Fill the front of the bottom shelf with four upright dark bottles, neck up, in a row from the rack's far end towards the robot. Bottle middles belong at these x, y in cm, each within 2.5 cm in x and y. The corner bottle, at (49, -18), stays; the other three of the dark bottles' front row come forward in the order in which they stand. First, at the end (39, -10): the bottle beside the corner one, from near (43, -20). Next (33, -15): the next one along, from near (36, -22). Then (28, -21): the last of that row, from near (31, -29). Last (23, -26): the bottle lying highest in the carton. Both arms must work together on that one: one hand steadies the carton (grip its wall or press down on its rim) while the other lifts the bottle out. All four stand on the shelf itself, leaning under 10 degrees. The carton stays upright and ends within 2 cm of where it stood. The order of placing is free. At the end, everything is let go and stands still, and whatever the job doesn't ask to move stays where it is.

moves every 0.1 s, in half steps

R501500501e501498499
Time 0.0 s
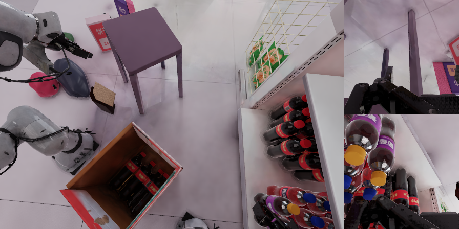C569 R575640227529587541418500558088e474632127 L409642374528588538418501558087e330603247

R507500502499504501500e509490497
R514498503497510500500e519480493
R522496509494514500500e531466490
R525494515494516500500e540458487
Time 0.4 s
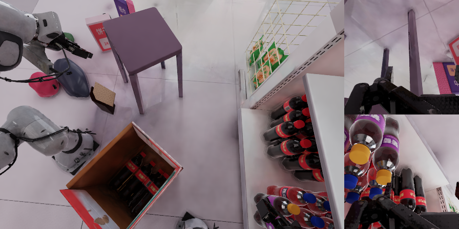C569 R578640228532588536423501564088e477628126 L409642374528588538418501558087e330603247

R531492521494518497500e547450489
R535488525496520496500e553448492
R534488534496522493500e560444493
R537486542496524493500e567436498
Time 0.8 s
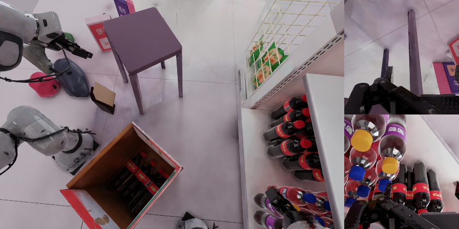C569 R585638233540587528434506575088e487617125 L409642374528588538418501558087e330603247

R535484552499524490500e571434505
R532482560502520487500e572436512
R529482569502518484500e570440516
R523484577505518485500e572438523
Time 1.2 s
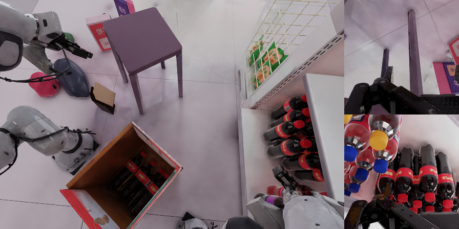C569 R592634246551583523447510584088e501605127 L409642374528588538418501558087e330603247

R516482587508516485500e571438532
R506482591512510483500e566446534
R499486592512508483500e558452538
R492490593513506485500e553456544
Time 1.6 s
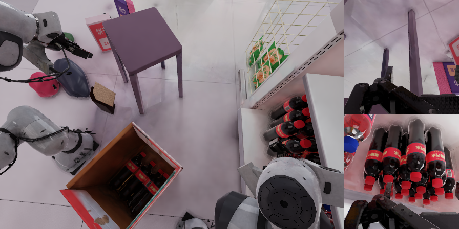C569 R592631265562574525454509588088e514594135 L409642374528588538418501558087e330603247

R486492593515504486500e547458547
R479492586514502489500e540466542
R477496574513500490500e534472539
R475498567512498492500e527476538
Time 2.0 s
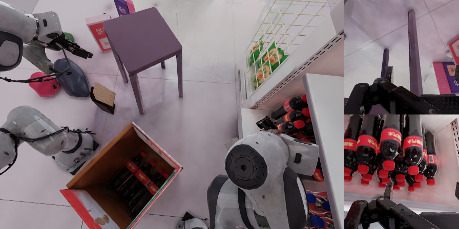C569 R588630282568567532455503589088e521587143 L409642374528588538418501558087e330603247

R479500556510498493500e520482530
R483500541507498496500e514488523
R491498522e508492514
R497500508e503498506
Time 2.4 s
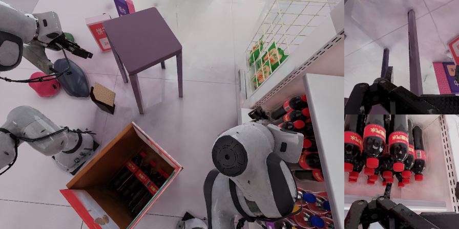C569 R584630289569563535454500589088e524585147 L409642374528588538418501558087e330603247

hold
hold
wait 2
R524514505501504499460
R548526510502506496460
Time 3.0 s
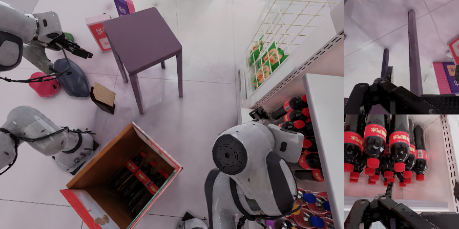C569 R587632289570563534456501590080e524584150 L409642374528588538418501558087e330603247

R579542516502508493460
R589548518504510493470
R591548518504510493481
R587546519504508493491
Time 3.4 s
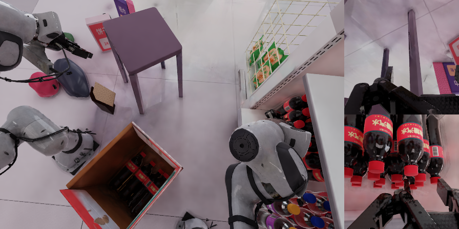C569 R605642292575559530462501593044e525579161 L409642374528588538418501558087e330603247

R572536515503508494500
R558530512503506494500
R528512506
R510502502
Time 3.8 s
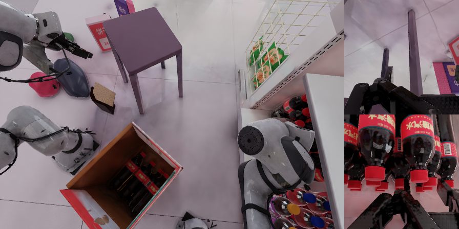C569 R614647294578556528466500594044e527577170 L409642374528588538418501558087e330603247

R500496497
hold
hold
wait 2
R515510505499496501500
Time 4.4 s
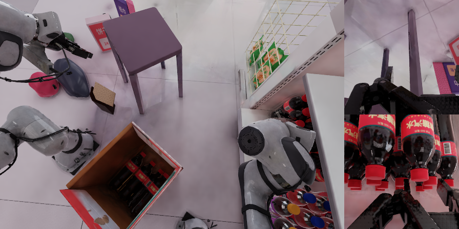C569 R615647294578556529465500594044e527577171 L409642374528588538418501558087e330603247

R528522509499494501500
R536528515
R532524516501496499500
R519514515
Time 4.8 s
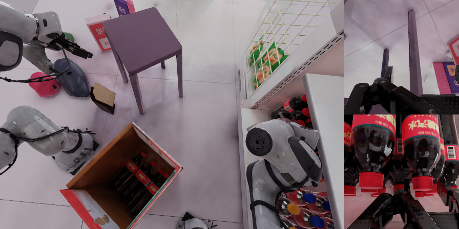C569 R621652296577557531462501593044e529577176 L409642374528588538418501558087e330603247

R518512508
R510504505
R503502506
R501500504
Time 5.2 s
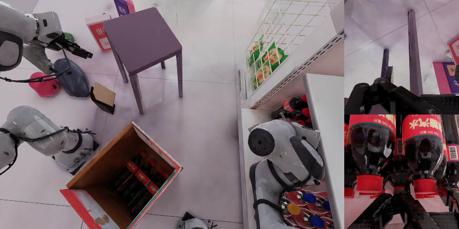C569 R622653297577556531462501593044e530577177 L409642374528588538418501558087e330603247

hold
hold
R500500503500500500460
R500500503500500500460
R501500501500500500460
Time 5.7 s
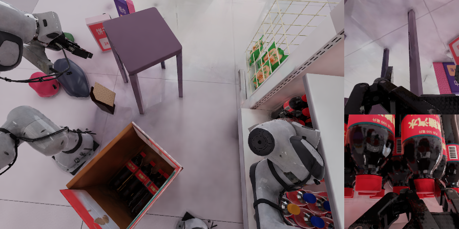C569 R622653297577556531462501593030e530577178 L409642374528588538418501558087e330603247

R500500500500500500470
R500494500500500500471
R500486500500500500471
R486488508
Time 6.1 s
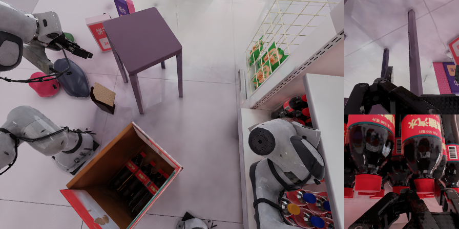C569 R622652297576557531462501592030e530577178 L409642374528588538418501558087e330603247

R471488513
R453490523
R444490525
R445488527
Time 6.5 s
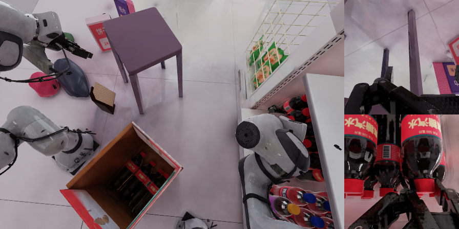C569 R612652302576557531462501592030e529576178 L409642374528588538418501558087e330603247

R450488523
R464488517
R474488513
R490498507
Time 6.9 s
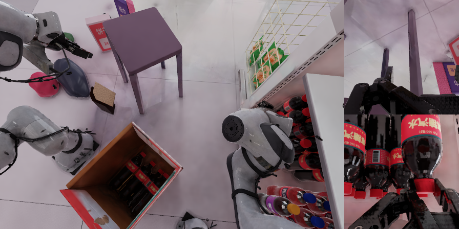C569 R605652306576557531462501592030e528576179 L409642374528588538418501558087e330603247

R499506501
R503506500
hold
hold
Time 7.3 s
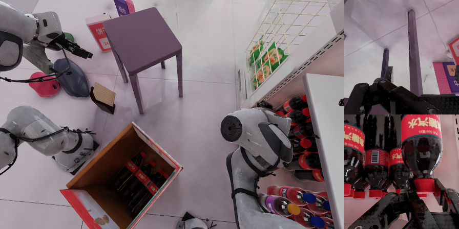C569 R605653306577556531462500592030e528576179 L409642374528588538418501558087e330603247

hold
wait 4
R499502499500500500515
R499502499500500500515
R499502499500500500515
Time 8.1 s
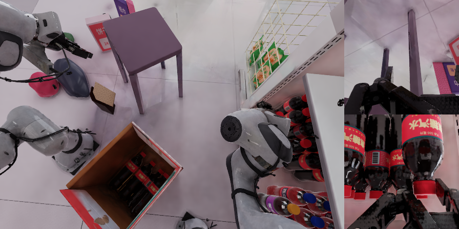C569 R605653306577556531462501593041e528576179 L409642374528588538418501558087e330603247

R497496500500500500507
R489478497503500500500
R478466491
R506456497504508493500
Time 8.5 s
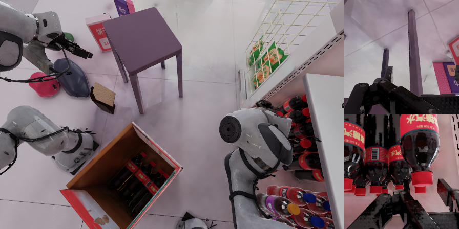C569 R603649305577555532463499593045e528577178 L409642374528588538418501558087e330603247

R541456508505516487500
R584480525503518483500
R601502528502518484500
R592518512502512487500
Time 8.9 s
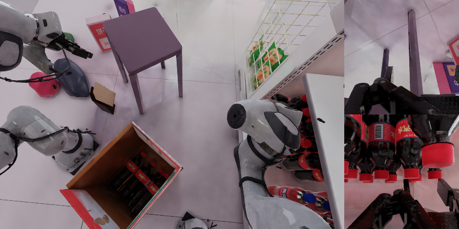C569 R620646308586546522475501597045e530576187 L409642374528588538418501558087e330603247

R569514501503508492500
R530504494
R507500499
R496498504
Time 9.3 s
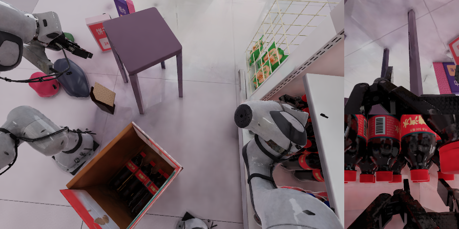C569 R626648308587544521477500597045e532577191 L409642374528588538418501558087e330603247

hold
hold
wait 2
R517508503
R534518507
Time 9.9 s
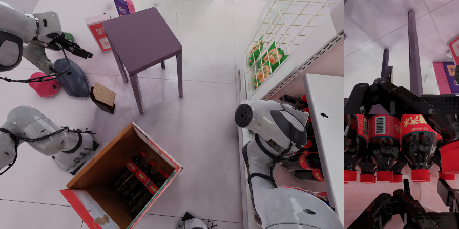C569 R628648308588544520477500597045e533577192 L409642374528588538418501558087e330603247

R542522512
R536518512
R525510509
R520508506
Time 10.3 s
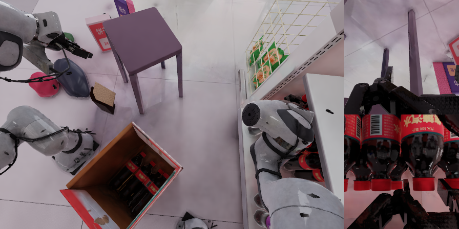C569 R634652310588544520477500597045e535578197 L409642374528588538418501558087e330603247

R511506503
hold
hold
hold
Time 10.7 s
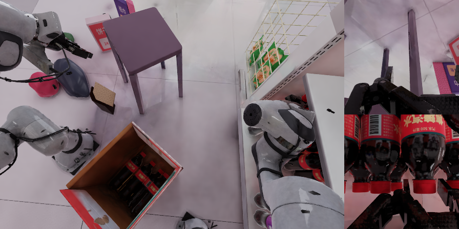C569 R635652310588544520477500597045e536578198 L409642374528588538418501558087e330603247

R499498501499500501460
R500498500499500501460
R500498500499500501460
R500500500500500500469
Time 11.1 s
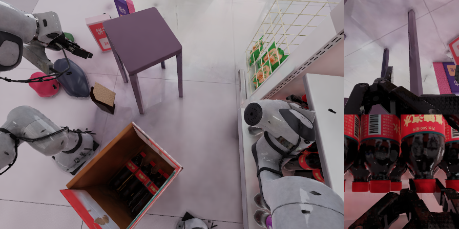C569 R635652310587544520477500597030e536578198 L409642374528588538418501558087e330603247

R500494500500500500470
R500486500500500500470
R486486502500492500490
R472488505500484500490
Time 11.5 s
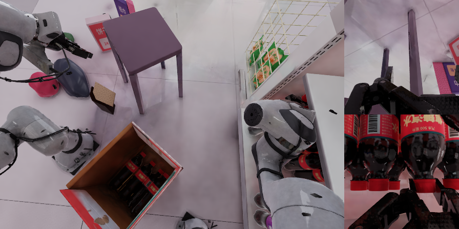C569 R633652311586545523474500596030e535578197 L409642374528588538418501558087e330603247

R451492516500474500490
R443492527500468500490
R435490548500462500490
R432490556500460500490
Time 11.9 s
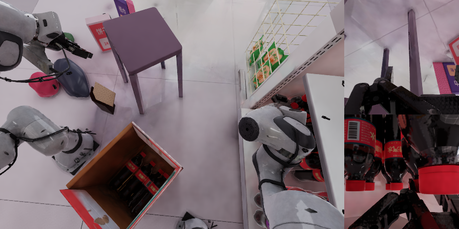C569 R620652318577546544451501587030e534577192 L409642374528588538418501558087e330603247

R438490553500464500490
R446488542503470500490
R461488529501480499490
R470490520501486499490
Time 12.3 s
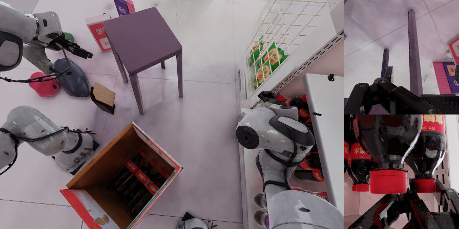C569 R609652325567547558435501576030e534577192 L409642374528588538418501558087e330603247

R486498511501494499490
R497506506
R504504502
R503504503
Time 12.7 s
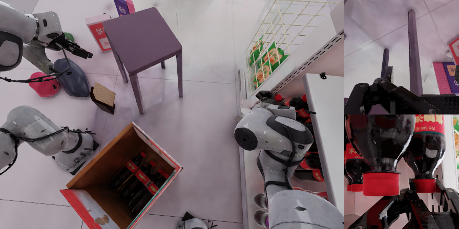C569 R608652326566546560433500574030e534577192 L409642374528588538418501558087e330603247

R501504501
R501504501
R501504501
hold
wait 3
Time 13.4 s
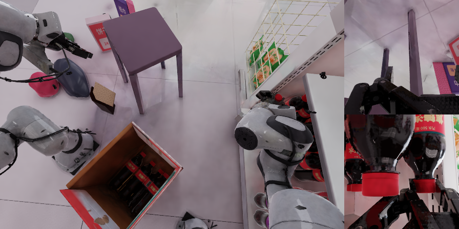C569 R608652326566546559433500574030e534577192 L409642374528588538418501558087e330603247

R499504499499500501514
R499504499499500501514
R499502499499500501514
R497496500500500500507
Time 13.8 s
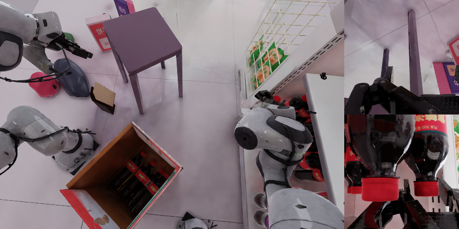C569 R608653326566546559433500574045e534577192 L409642374528588538418501558087e330603247

R489484491
R481476482
R473468462
R470464451500502497500
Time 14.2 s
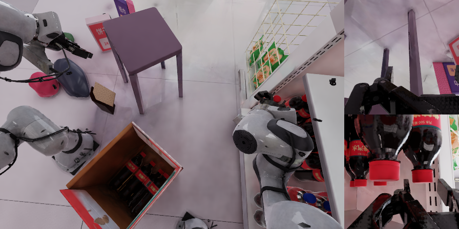C569 R604648322566546559433500574044e531577185 L409642374528588538418501558087e330603247

R481468424500506497500
R494472406501510499500
R514488396499512501500
R528496396499512501500
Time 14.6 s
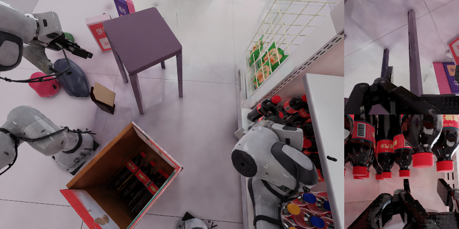C569 R605643303570545555438500579044e525578168 L409642374528588538418501558087e330603247

R540508402499512501500
R542510405499512501500
R541512412499510501500
R538508418499510501500
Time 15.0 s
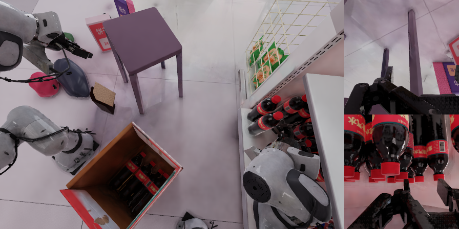C569 R614646284574547548446500584044e520581157 L409642374528588538418501558087e330603247

R527506430499510501500
R520502443499508501500
R508500471
R502498490
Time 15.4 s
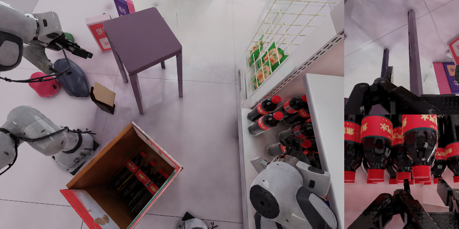C569 R617646275576548544450500586044e517583152 L409642374528588538418501558087e330603247

hold
hold
hold
hold
R513512507
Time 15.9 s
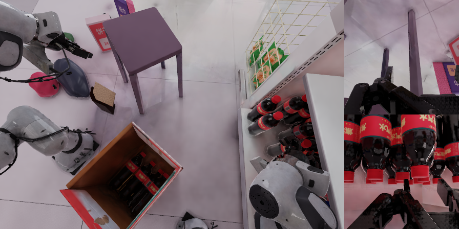C569 R617646275576548544450500586044e518583153 L409642374528588538418501558087e330603247

R525524515
R532530519
R528522521
R518514513
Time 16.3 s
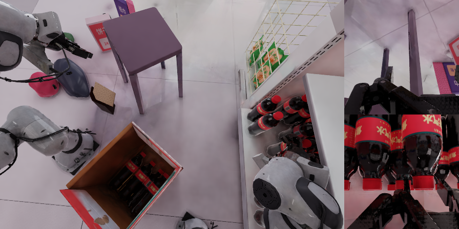C569 R622652278576548544450501587044e522580160 L409642374528588538418501558087e330603247

R514514509
R507508504
R503502503
hold
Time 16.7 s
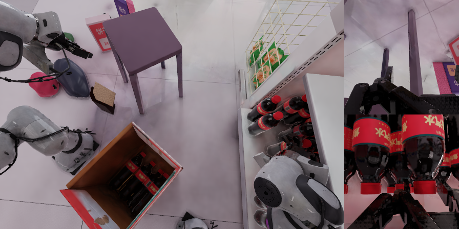C569 R624653279576548544450501586044e524579162 L409642374528588538418501558087e330603247

hold
R499500501500498500460
R499498501500498500460
R500498500500500500460
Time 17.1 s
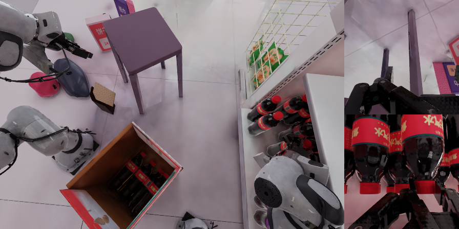C569 R624653279576548544449500586030e524579162 L409642374528588538418501558087e330603247

R500498500500500500470
R500492500500500500471
R500486500500500500471
R487486510500492500490
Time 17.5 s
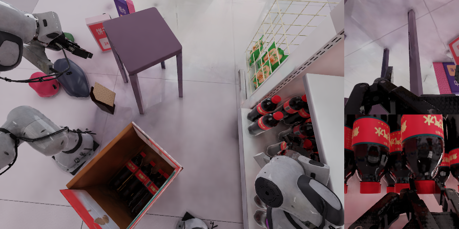C569 R623652279575549545449501586030e524579161 L409642374528588538418501558087e330603247

R475488518501484499490
R454492527501472499490
R443492532501466499490
R434490532503466500490
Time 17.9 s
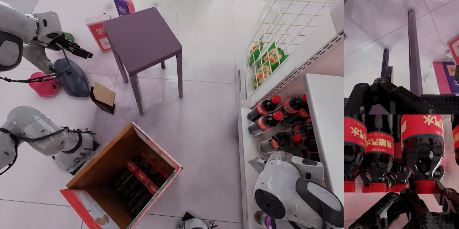C569 R613652285564549559432501573030e525580159 L409642374528588538418501558087e330603247

R438492528503472500490
R453492520501482499490
R464492512501490499490
R483500505
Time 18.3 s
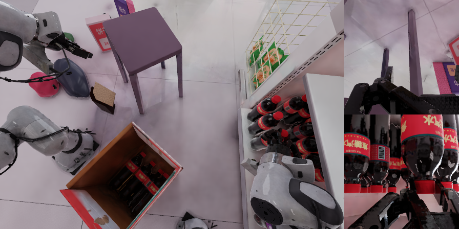C569 R603652289557549566424500565030e526581157 L409642374528588538418501558087e330603247

R494506503
R503504500
hold
hold
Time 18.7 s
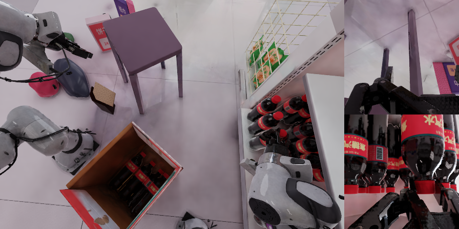C569 R603653289557548567424500565030e527581156 L409642374528588538418501558087e329604247

hold
R501502499500500500514 L508498473504514504460
R501502499500500500514 L514494445508526509460
R500502497500500500514 L521490417512536510460
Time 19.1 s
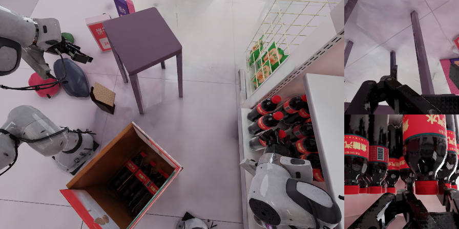C569 R603653288557548567424500565041e526581156 L411641367529588538427495568071e325609245

R497498500500500500506 L519490410515542513460
R487482493499506499500 L519492410515542513460
R479468481499510499500 L519490410514542515460
R456452470494516497500 L518488411515542513460
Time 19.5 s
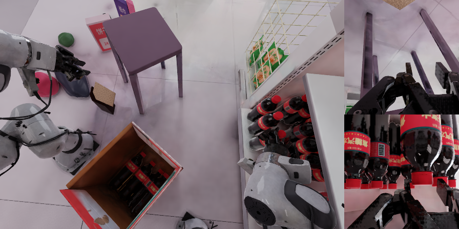C569 R600649287560548564427501568043e520583153 L415638349533587538453480586035e313624245

R439442470493520498500 L518486411514542512460
R405432475490522498500e428566403 L517488410514542512469
R375428475490522501500e471576382 L515488411514544512478
R351436465491516503500e502582377 L515486411514544512487
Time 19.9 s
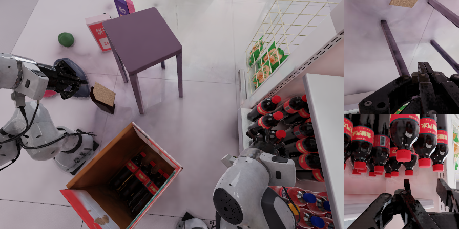C569 R582635283568549554436505577043e508593138 L419636330537586536485467593002e302634252

R348450459493512504500 L512486411514542512500
R367468455496506504500 L511488413515542510500
R374474457496502504500 L511490413515542510500
R370476450 L508494413515544510500
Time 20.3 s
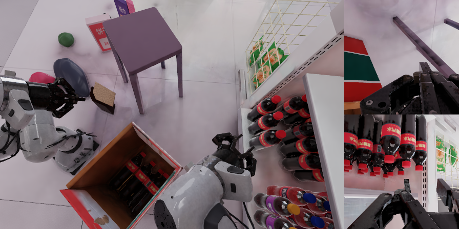C569 R553628274569552550438505579043e513605122 L421633312541585533518456588000e295640264

R366480445496500504500 L507494411515544510500e471504583
R366486448494502508500e534510487 L507496411514542509500e473498588
R366486451493502510500e525490504 L504498411514544509500
R364490458487502510500 L504502411515544510500
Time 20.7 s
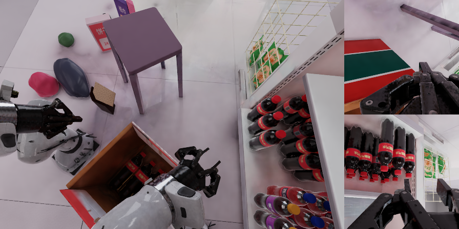C569 R525625263566558548438505578043e519608119 L423633294546584528549449571000e290640280

R361496461486502511500 L504502414517542509500
R362514471480506514500 L502508412517542509500e501476576
R364530472477508514500 L500512412515544508500e505470589
R383568487470510515500 L498518411514544506500
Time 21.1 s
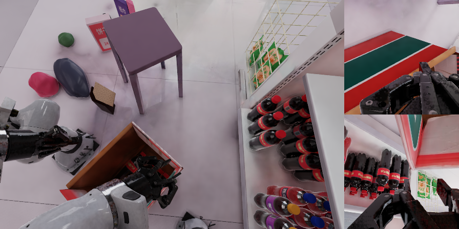C569 R498630256561570536440512579043e516598129 L423634275549584523571446545000e290635294

R398592497468510516500 L498520414514544506500
R429620507467512517500 L498528416517542506500
R443628507467510515500 L498532414517542506500e522460559
R465636503469510513500 L495534425513536505500e524464563
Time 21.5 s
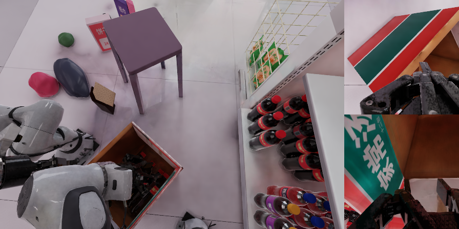C569 R484655255555583512444525579043e511587146 L422640258552584518583446514000e293630305

R476640501473510515500 L491532435510532505500
R490642493474508513500 L494526456507524502500
R498642486477506514500e505472581 L498522463507518499500
R502638479480506511500 L501524480503510500500
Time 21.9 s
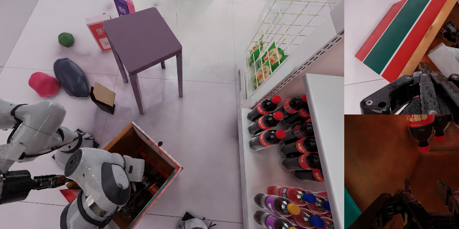C569 R482685252548588492446536576043e510581163 L420645249553584513584447497000e296626313

R506636475480506511500 L500528492
R506612472486504508500 L500524500
R505592476489504505500 L499522499
R505564482494502503500 L499512499
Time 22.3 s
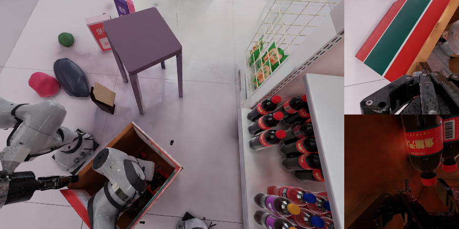C569 R484706246543588481447542574043e510578176 L421648249554583513584446497000e296627315

R502552487496500501500 L499512499e507492510
R502526496 L499512499e507490510
R497508500 L499512499
R497498506 L499512499
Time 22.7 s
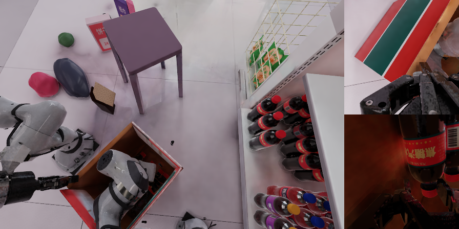C569 R485711245543588480447543573043e510578181 L421648249554583513584446497000e296627315

L499512499
L499512499
L499512499
L499512499
L499512499
L499512499
L499512499
L499512499
R499500501e496500496 L499512499
R498502507503500503500e488504487 L499512499
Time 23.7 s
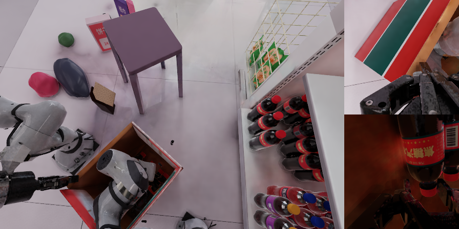C569 R484712245543588480447542573043e509578180 L421648249554583513584446497000e296627315

R500504511e474508475 L499512499
R505510514503498503500e456514465 L499512499
R511522514503496500500e440520466 L499512499
R518534513e431524474 L499512499
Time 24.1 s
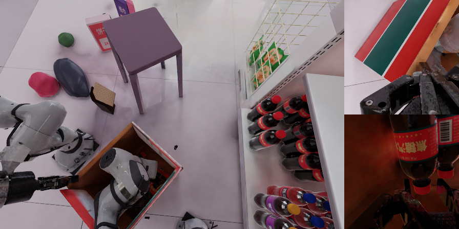C569 R486714248542589483445540573043e501581176 L421648249554583513584446497000e296627315

R527542511500498494500e428528485 L499512499
R529544508497498494500e431530497 L499512499
R527540505496500496500e443526504 L499512499
R517526500e465518503 L499512499
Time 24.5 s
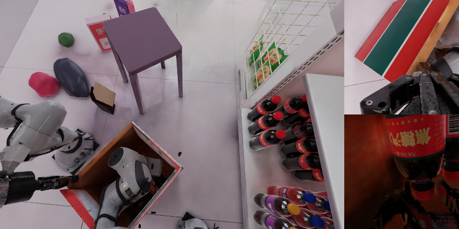C569 R491722250545588481446543572043e490586175 L421648249554583513584446497000e296627315

R506510500e486508500 L499512499
L499512499
L499512499
L499512499
L499512499
L499512499
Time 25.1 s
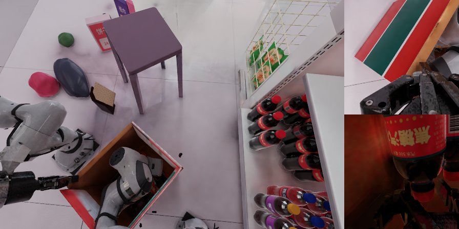C569 R492723250544588481446543572043e488586176 L421648249554583513584446497000e296627315

L499512499
L499512499
L499512499
L499512499
R501500499500500500460 L499514499
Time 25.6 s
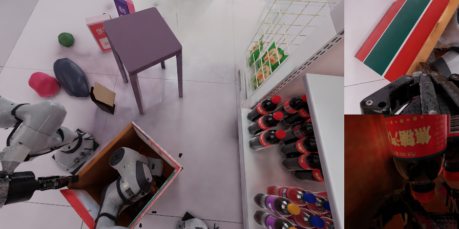C569 R492723250545588481446543572041e488586175 L421648249554583513584446497000e296627315

R501500499500500500460 L499516499
R500500500500500500461 L499516499
R500500500499500499468 L499516499
R494486497501502499469 L499516499
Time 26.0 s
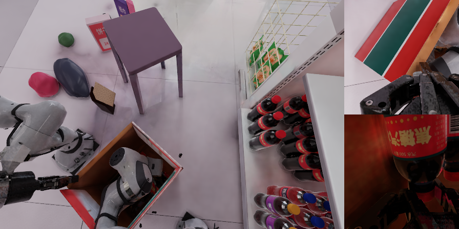C569 R492723250545587481446543572032e488587174 L421648249554583513584446497000e296627315

R489474497503506497469 L499516499
R480452499506508500490 L499516499
R474440505506508503490 L499516499
R471420513508504506490 L499516499
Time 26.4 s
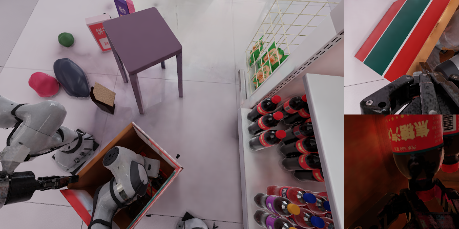C569 R488713250544588482449540576032e490587167 L421648249554583513584446497000e296627316

R473410518511502506490 L499516499
R475414518511500506490 L499516499e508490512
R483428516510498505490 L499516499e510490513
R487438518510498505490 L499516499
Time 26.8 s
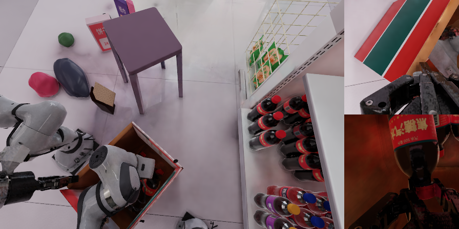C569 R484697253541591489447533578031e492589156 L421648249554583513584445497000e297626316

R488434519510496505490 L499516499
R485430517510496505490 L499516499
R487432515508496503490 L499516499
R488434517510494502490 L499516499
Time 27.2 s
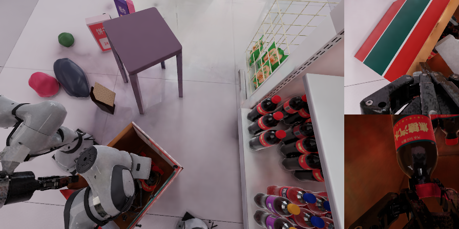C569 R481684256538592497444526579031e494592148 L421648249554583513584446497000e297626317

R490432515513492502490 L499516499
R488430511514492500490 L499516499
R488428508514492500490 L499516499
R486412508517490498490 L499516499
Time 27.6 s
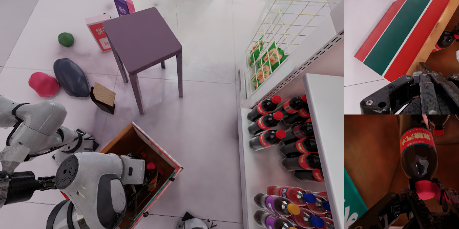C569 R477670258537592508439518577030e496596141 L421648249554583513584446497000e297626317

R484392507523486498490 L499516499
R480372494529482492490 L499516499
R481370485531480492490 L499516499
R485370478533480488490 L499516499
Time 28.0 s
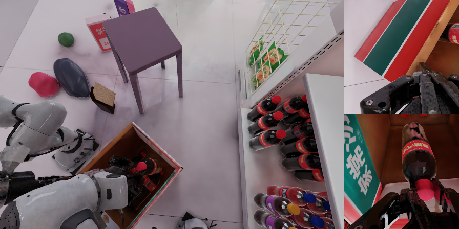C569 R473645257538587532429505571029e500604129 L421648249554583513584446497000e297626317

R489370477533480488490 L499516499
R494370470529480487490 L499516499e508490512
R495370469526480489490 L499516499e508488512
R505368468521484491490 L499516499
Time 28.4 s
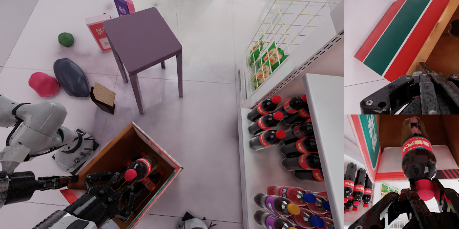C569 R470619250538575554420497560029e505612119 L421648249554583513584445497000e298625318

R507368466519486491490 L499516499
R515370464513488490490 L499516499
R521370464510490493490 L499516499
R532378467504490496490 L499516499
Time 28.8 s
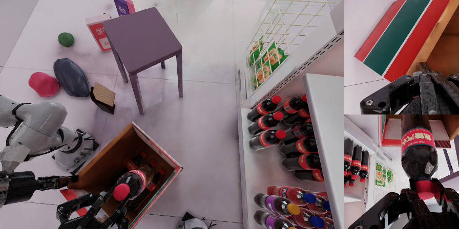C569 R473594241536568564414497552029e509613118 L421648249554583513584446497000e298625318

R536386468502492496490 L499516499
R542416477499494496490 L499516499
R542436483 L499516499
R523468495 L499516499
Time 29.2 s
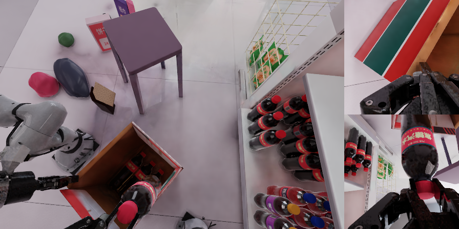C569 R481579236534568564412498548029e512610119 L421648249554583513584446497000e298625318

R507484502 L499516499
R498494507 L499516499
R501492507 L499516499
R501490507 L499516499
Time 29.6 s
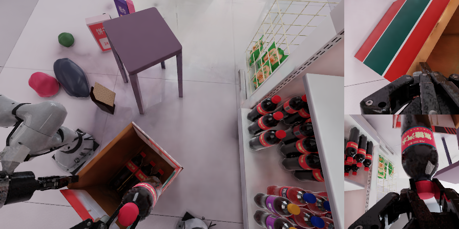C569 R481579235535568564412499548029e512610119 L421648249554583513584446497000e298625318

R501490507 L499516499
R501492504 L499516499
R500496503 L499516499
L499516499
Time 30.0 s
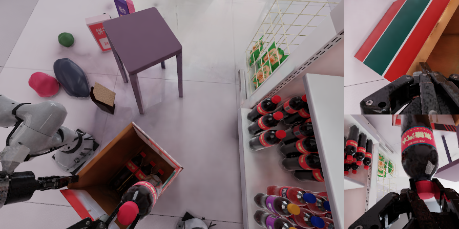C569 R481578236535568565413498548029e512609119 L421648249554583513584446497000e298625318

L499516499
L499516499
R522490488496498501490 L494504505
R543482476490498504490 L490490510
R580486465484498507490 L484466515
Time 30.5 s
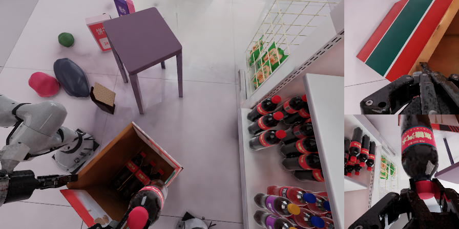C569 R488576233533571562412499548029e514609119 L420647250553584513584447497000e298626318

R597498469481498507490 L481444515499502499500
R612526488487498504490 L477436514497502497500
R617542499491498503490 L477440511
R611564513496500501490 L476444495497502497500
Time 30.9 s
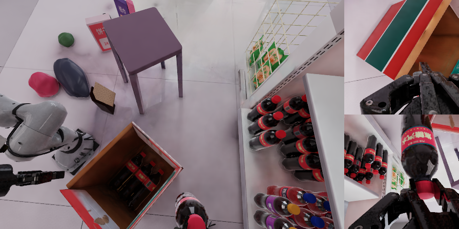C569 R511581231531578555412501548029e522612116 L415635251555583510583445497000e298627320

R604570523 L476448484e511484509
R598572534 L481468474499502499500e511480506
R598576534503500500490 L485482470
R595576537 L493496481
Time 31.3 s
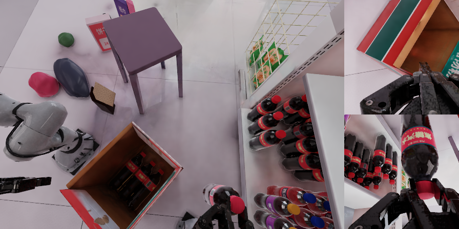C569 R532596237532578554413501550029e528620111 L411629247556582509583444496000e299625320

R594576541503502500490 L499498493
R595574545
R595572545
R596570544501502499490
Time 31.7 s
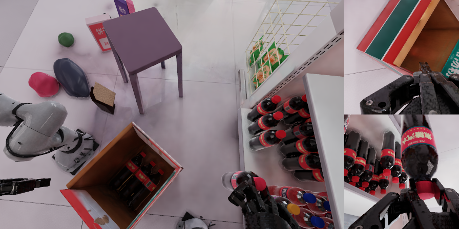C569 R553611246533577554414500551029e530624109 L411629247556582509583444497000e299624320

R596570544
R593572546
R592574548500500500490
R592576548500502500490
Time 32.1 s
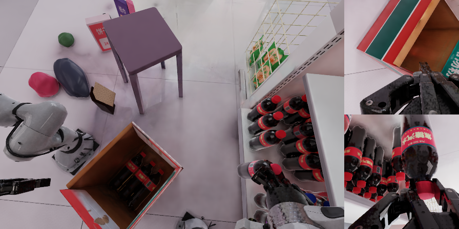C569 R573626255534577554415501553029e530621111 L411629247556582509583444497000e299624320

R589576548 Le505498511
R585578543501502501490 Le505498511
R579578543
R564566536
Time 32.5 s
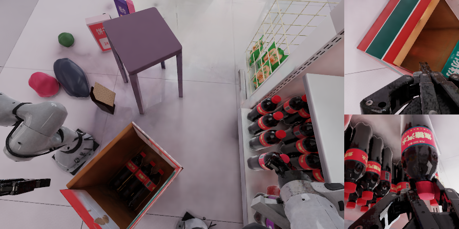C569 R591642263535578553416500554029e530611117 L411629246556582509583444496000e300623321

R550554530
R532540519
R524534516
R512526510
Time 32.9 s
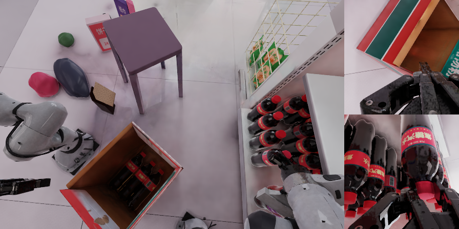C569 R598651267535577553416500554029e532604123 L411628246556582509583444497000e300623321

R507522504
R500520500
R497520500
R494510503
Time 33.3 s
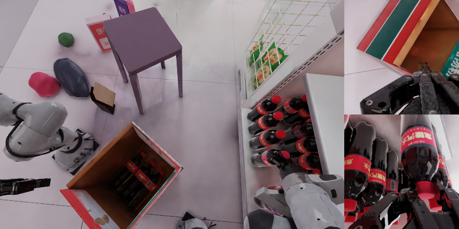C569 R599654267535577553416500554029e532602124 L411629246556582509583444497000e300623321

R494504503e509504497
R494504503e510504496
R494504503
R494504500
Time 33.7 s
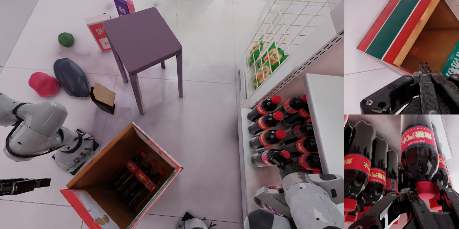C569 R600654267535577554416500554029e532602124 L411629246556582509583444497000e300623321

R494504500
R494504500
R494504500
R494504500
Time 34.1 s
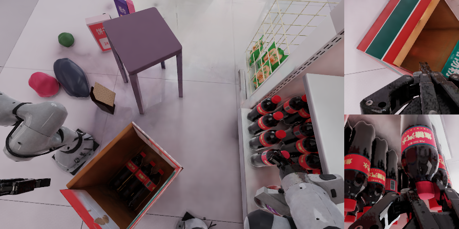C569 R599654267535577554416500554029e532603124 L411629246556582509583444497000e300623321

R496504501
R497504500
R497504500
R497504500
R497504500500502500519
R497504500500502500519
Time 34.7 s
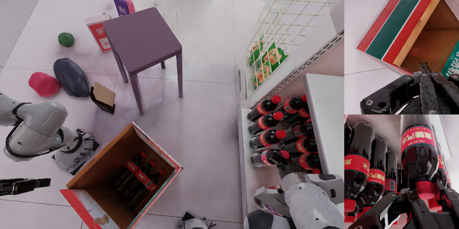C569 R599655267534577553416500554033e532603124 L411629246556582509583444497000e300623321

R499504499500500500519
R504496499499500499512
R503482492
R493480487
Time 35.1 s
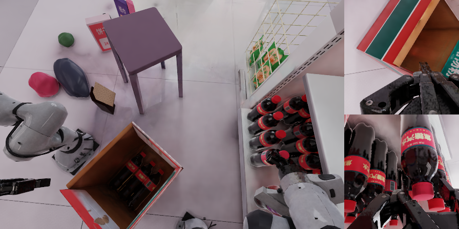C569 R598654267535577553416500555049e532604123 L411629246556582509583444497000e300623321

R485466478
R484460471
R478448465
R478440463
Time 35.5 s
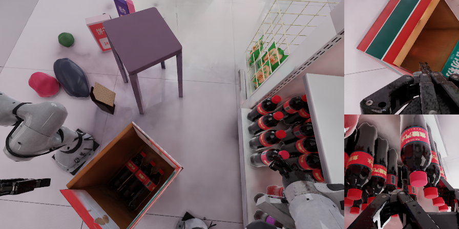C569 R595644261535577553416500555049e530611117 L411629246556582509583444497000e300623321

R480444467
R482452473
R490476487
R496492496
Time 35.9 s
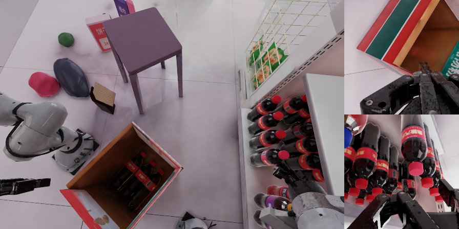C569 R592637257535577553416501555049e528616113 L411629246556582509583444497000e300623321

hold
hold
hold
hold
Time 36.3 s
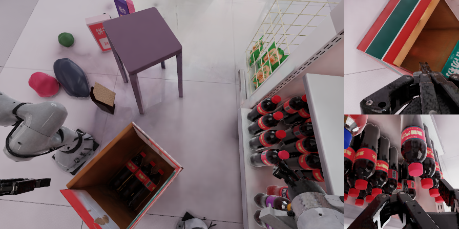C569 R592637257535578553416500555049e528616113 L411629246556582509583444497000e300623321

hold
hold
hold
hold
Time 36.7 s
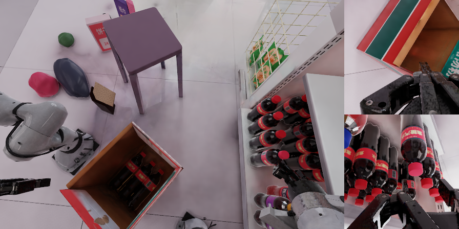C569 R592637257535577553416500554049e528616113 L411629246556582509583444497000e300623321

hold
hold
hold
hold
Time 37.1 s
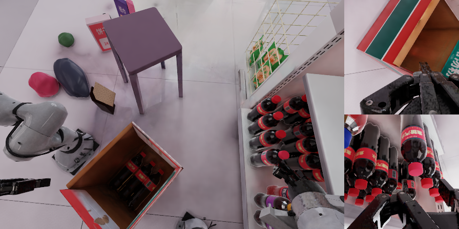C569 R592637257535577553416500554049e528616113 L411629246556582509583444497000e300623321

done
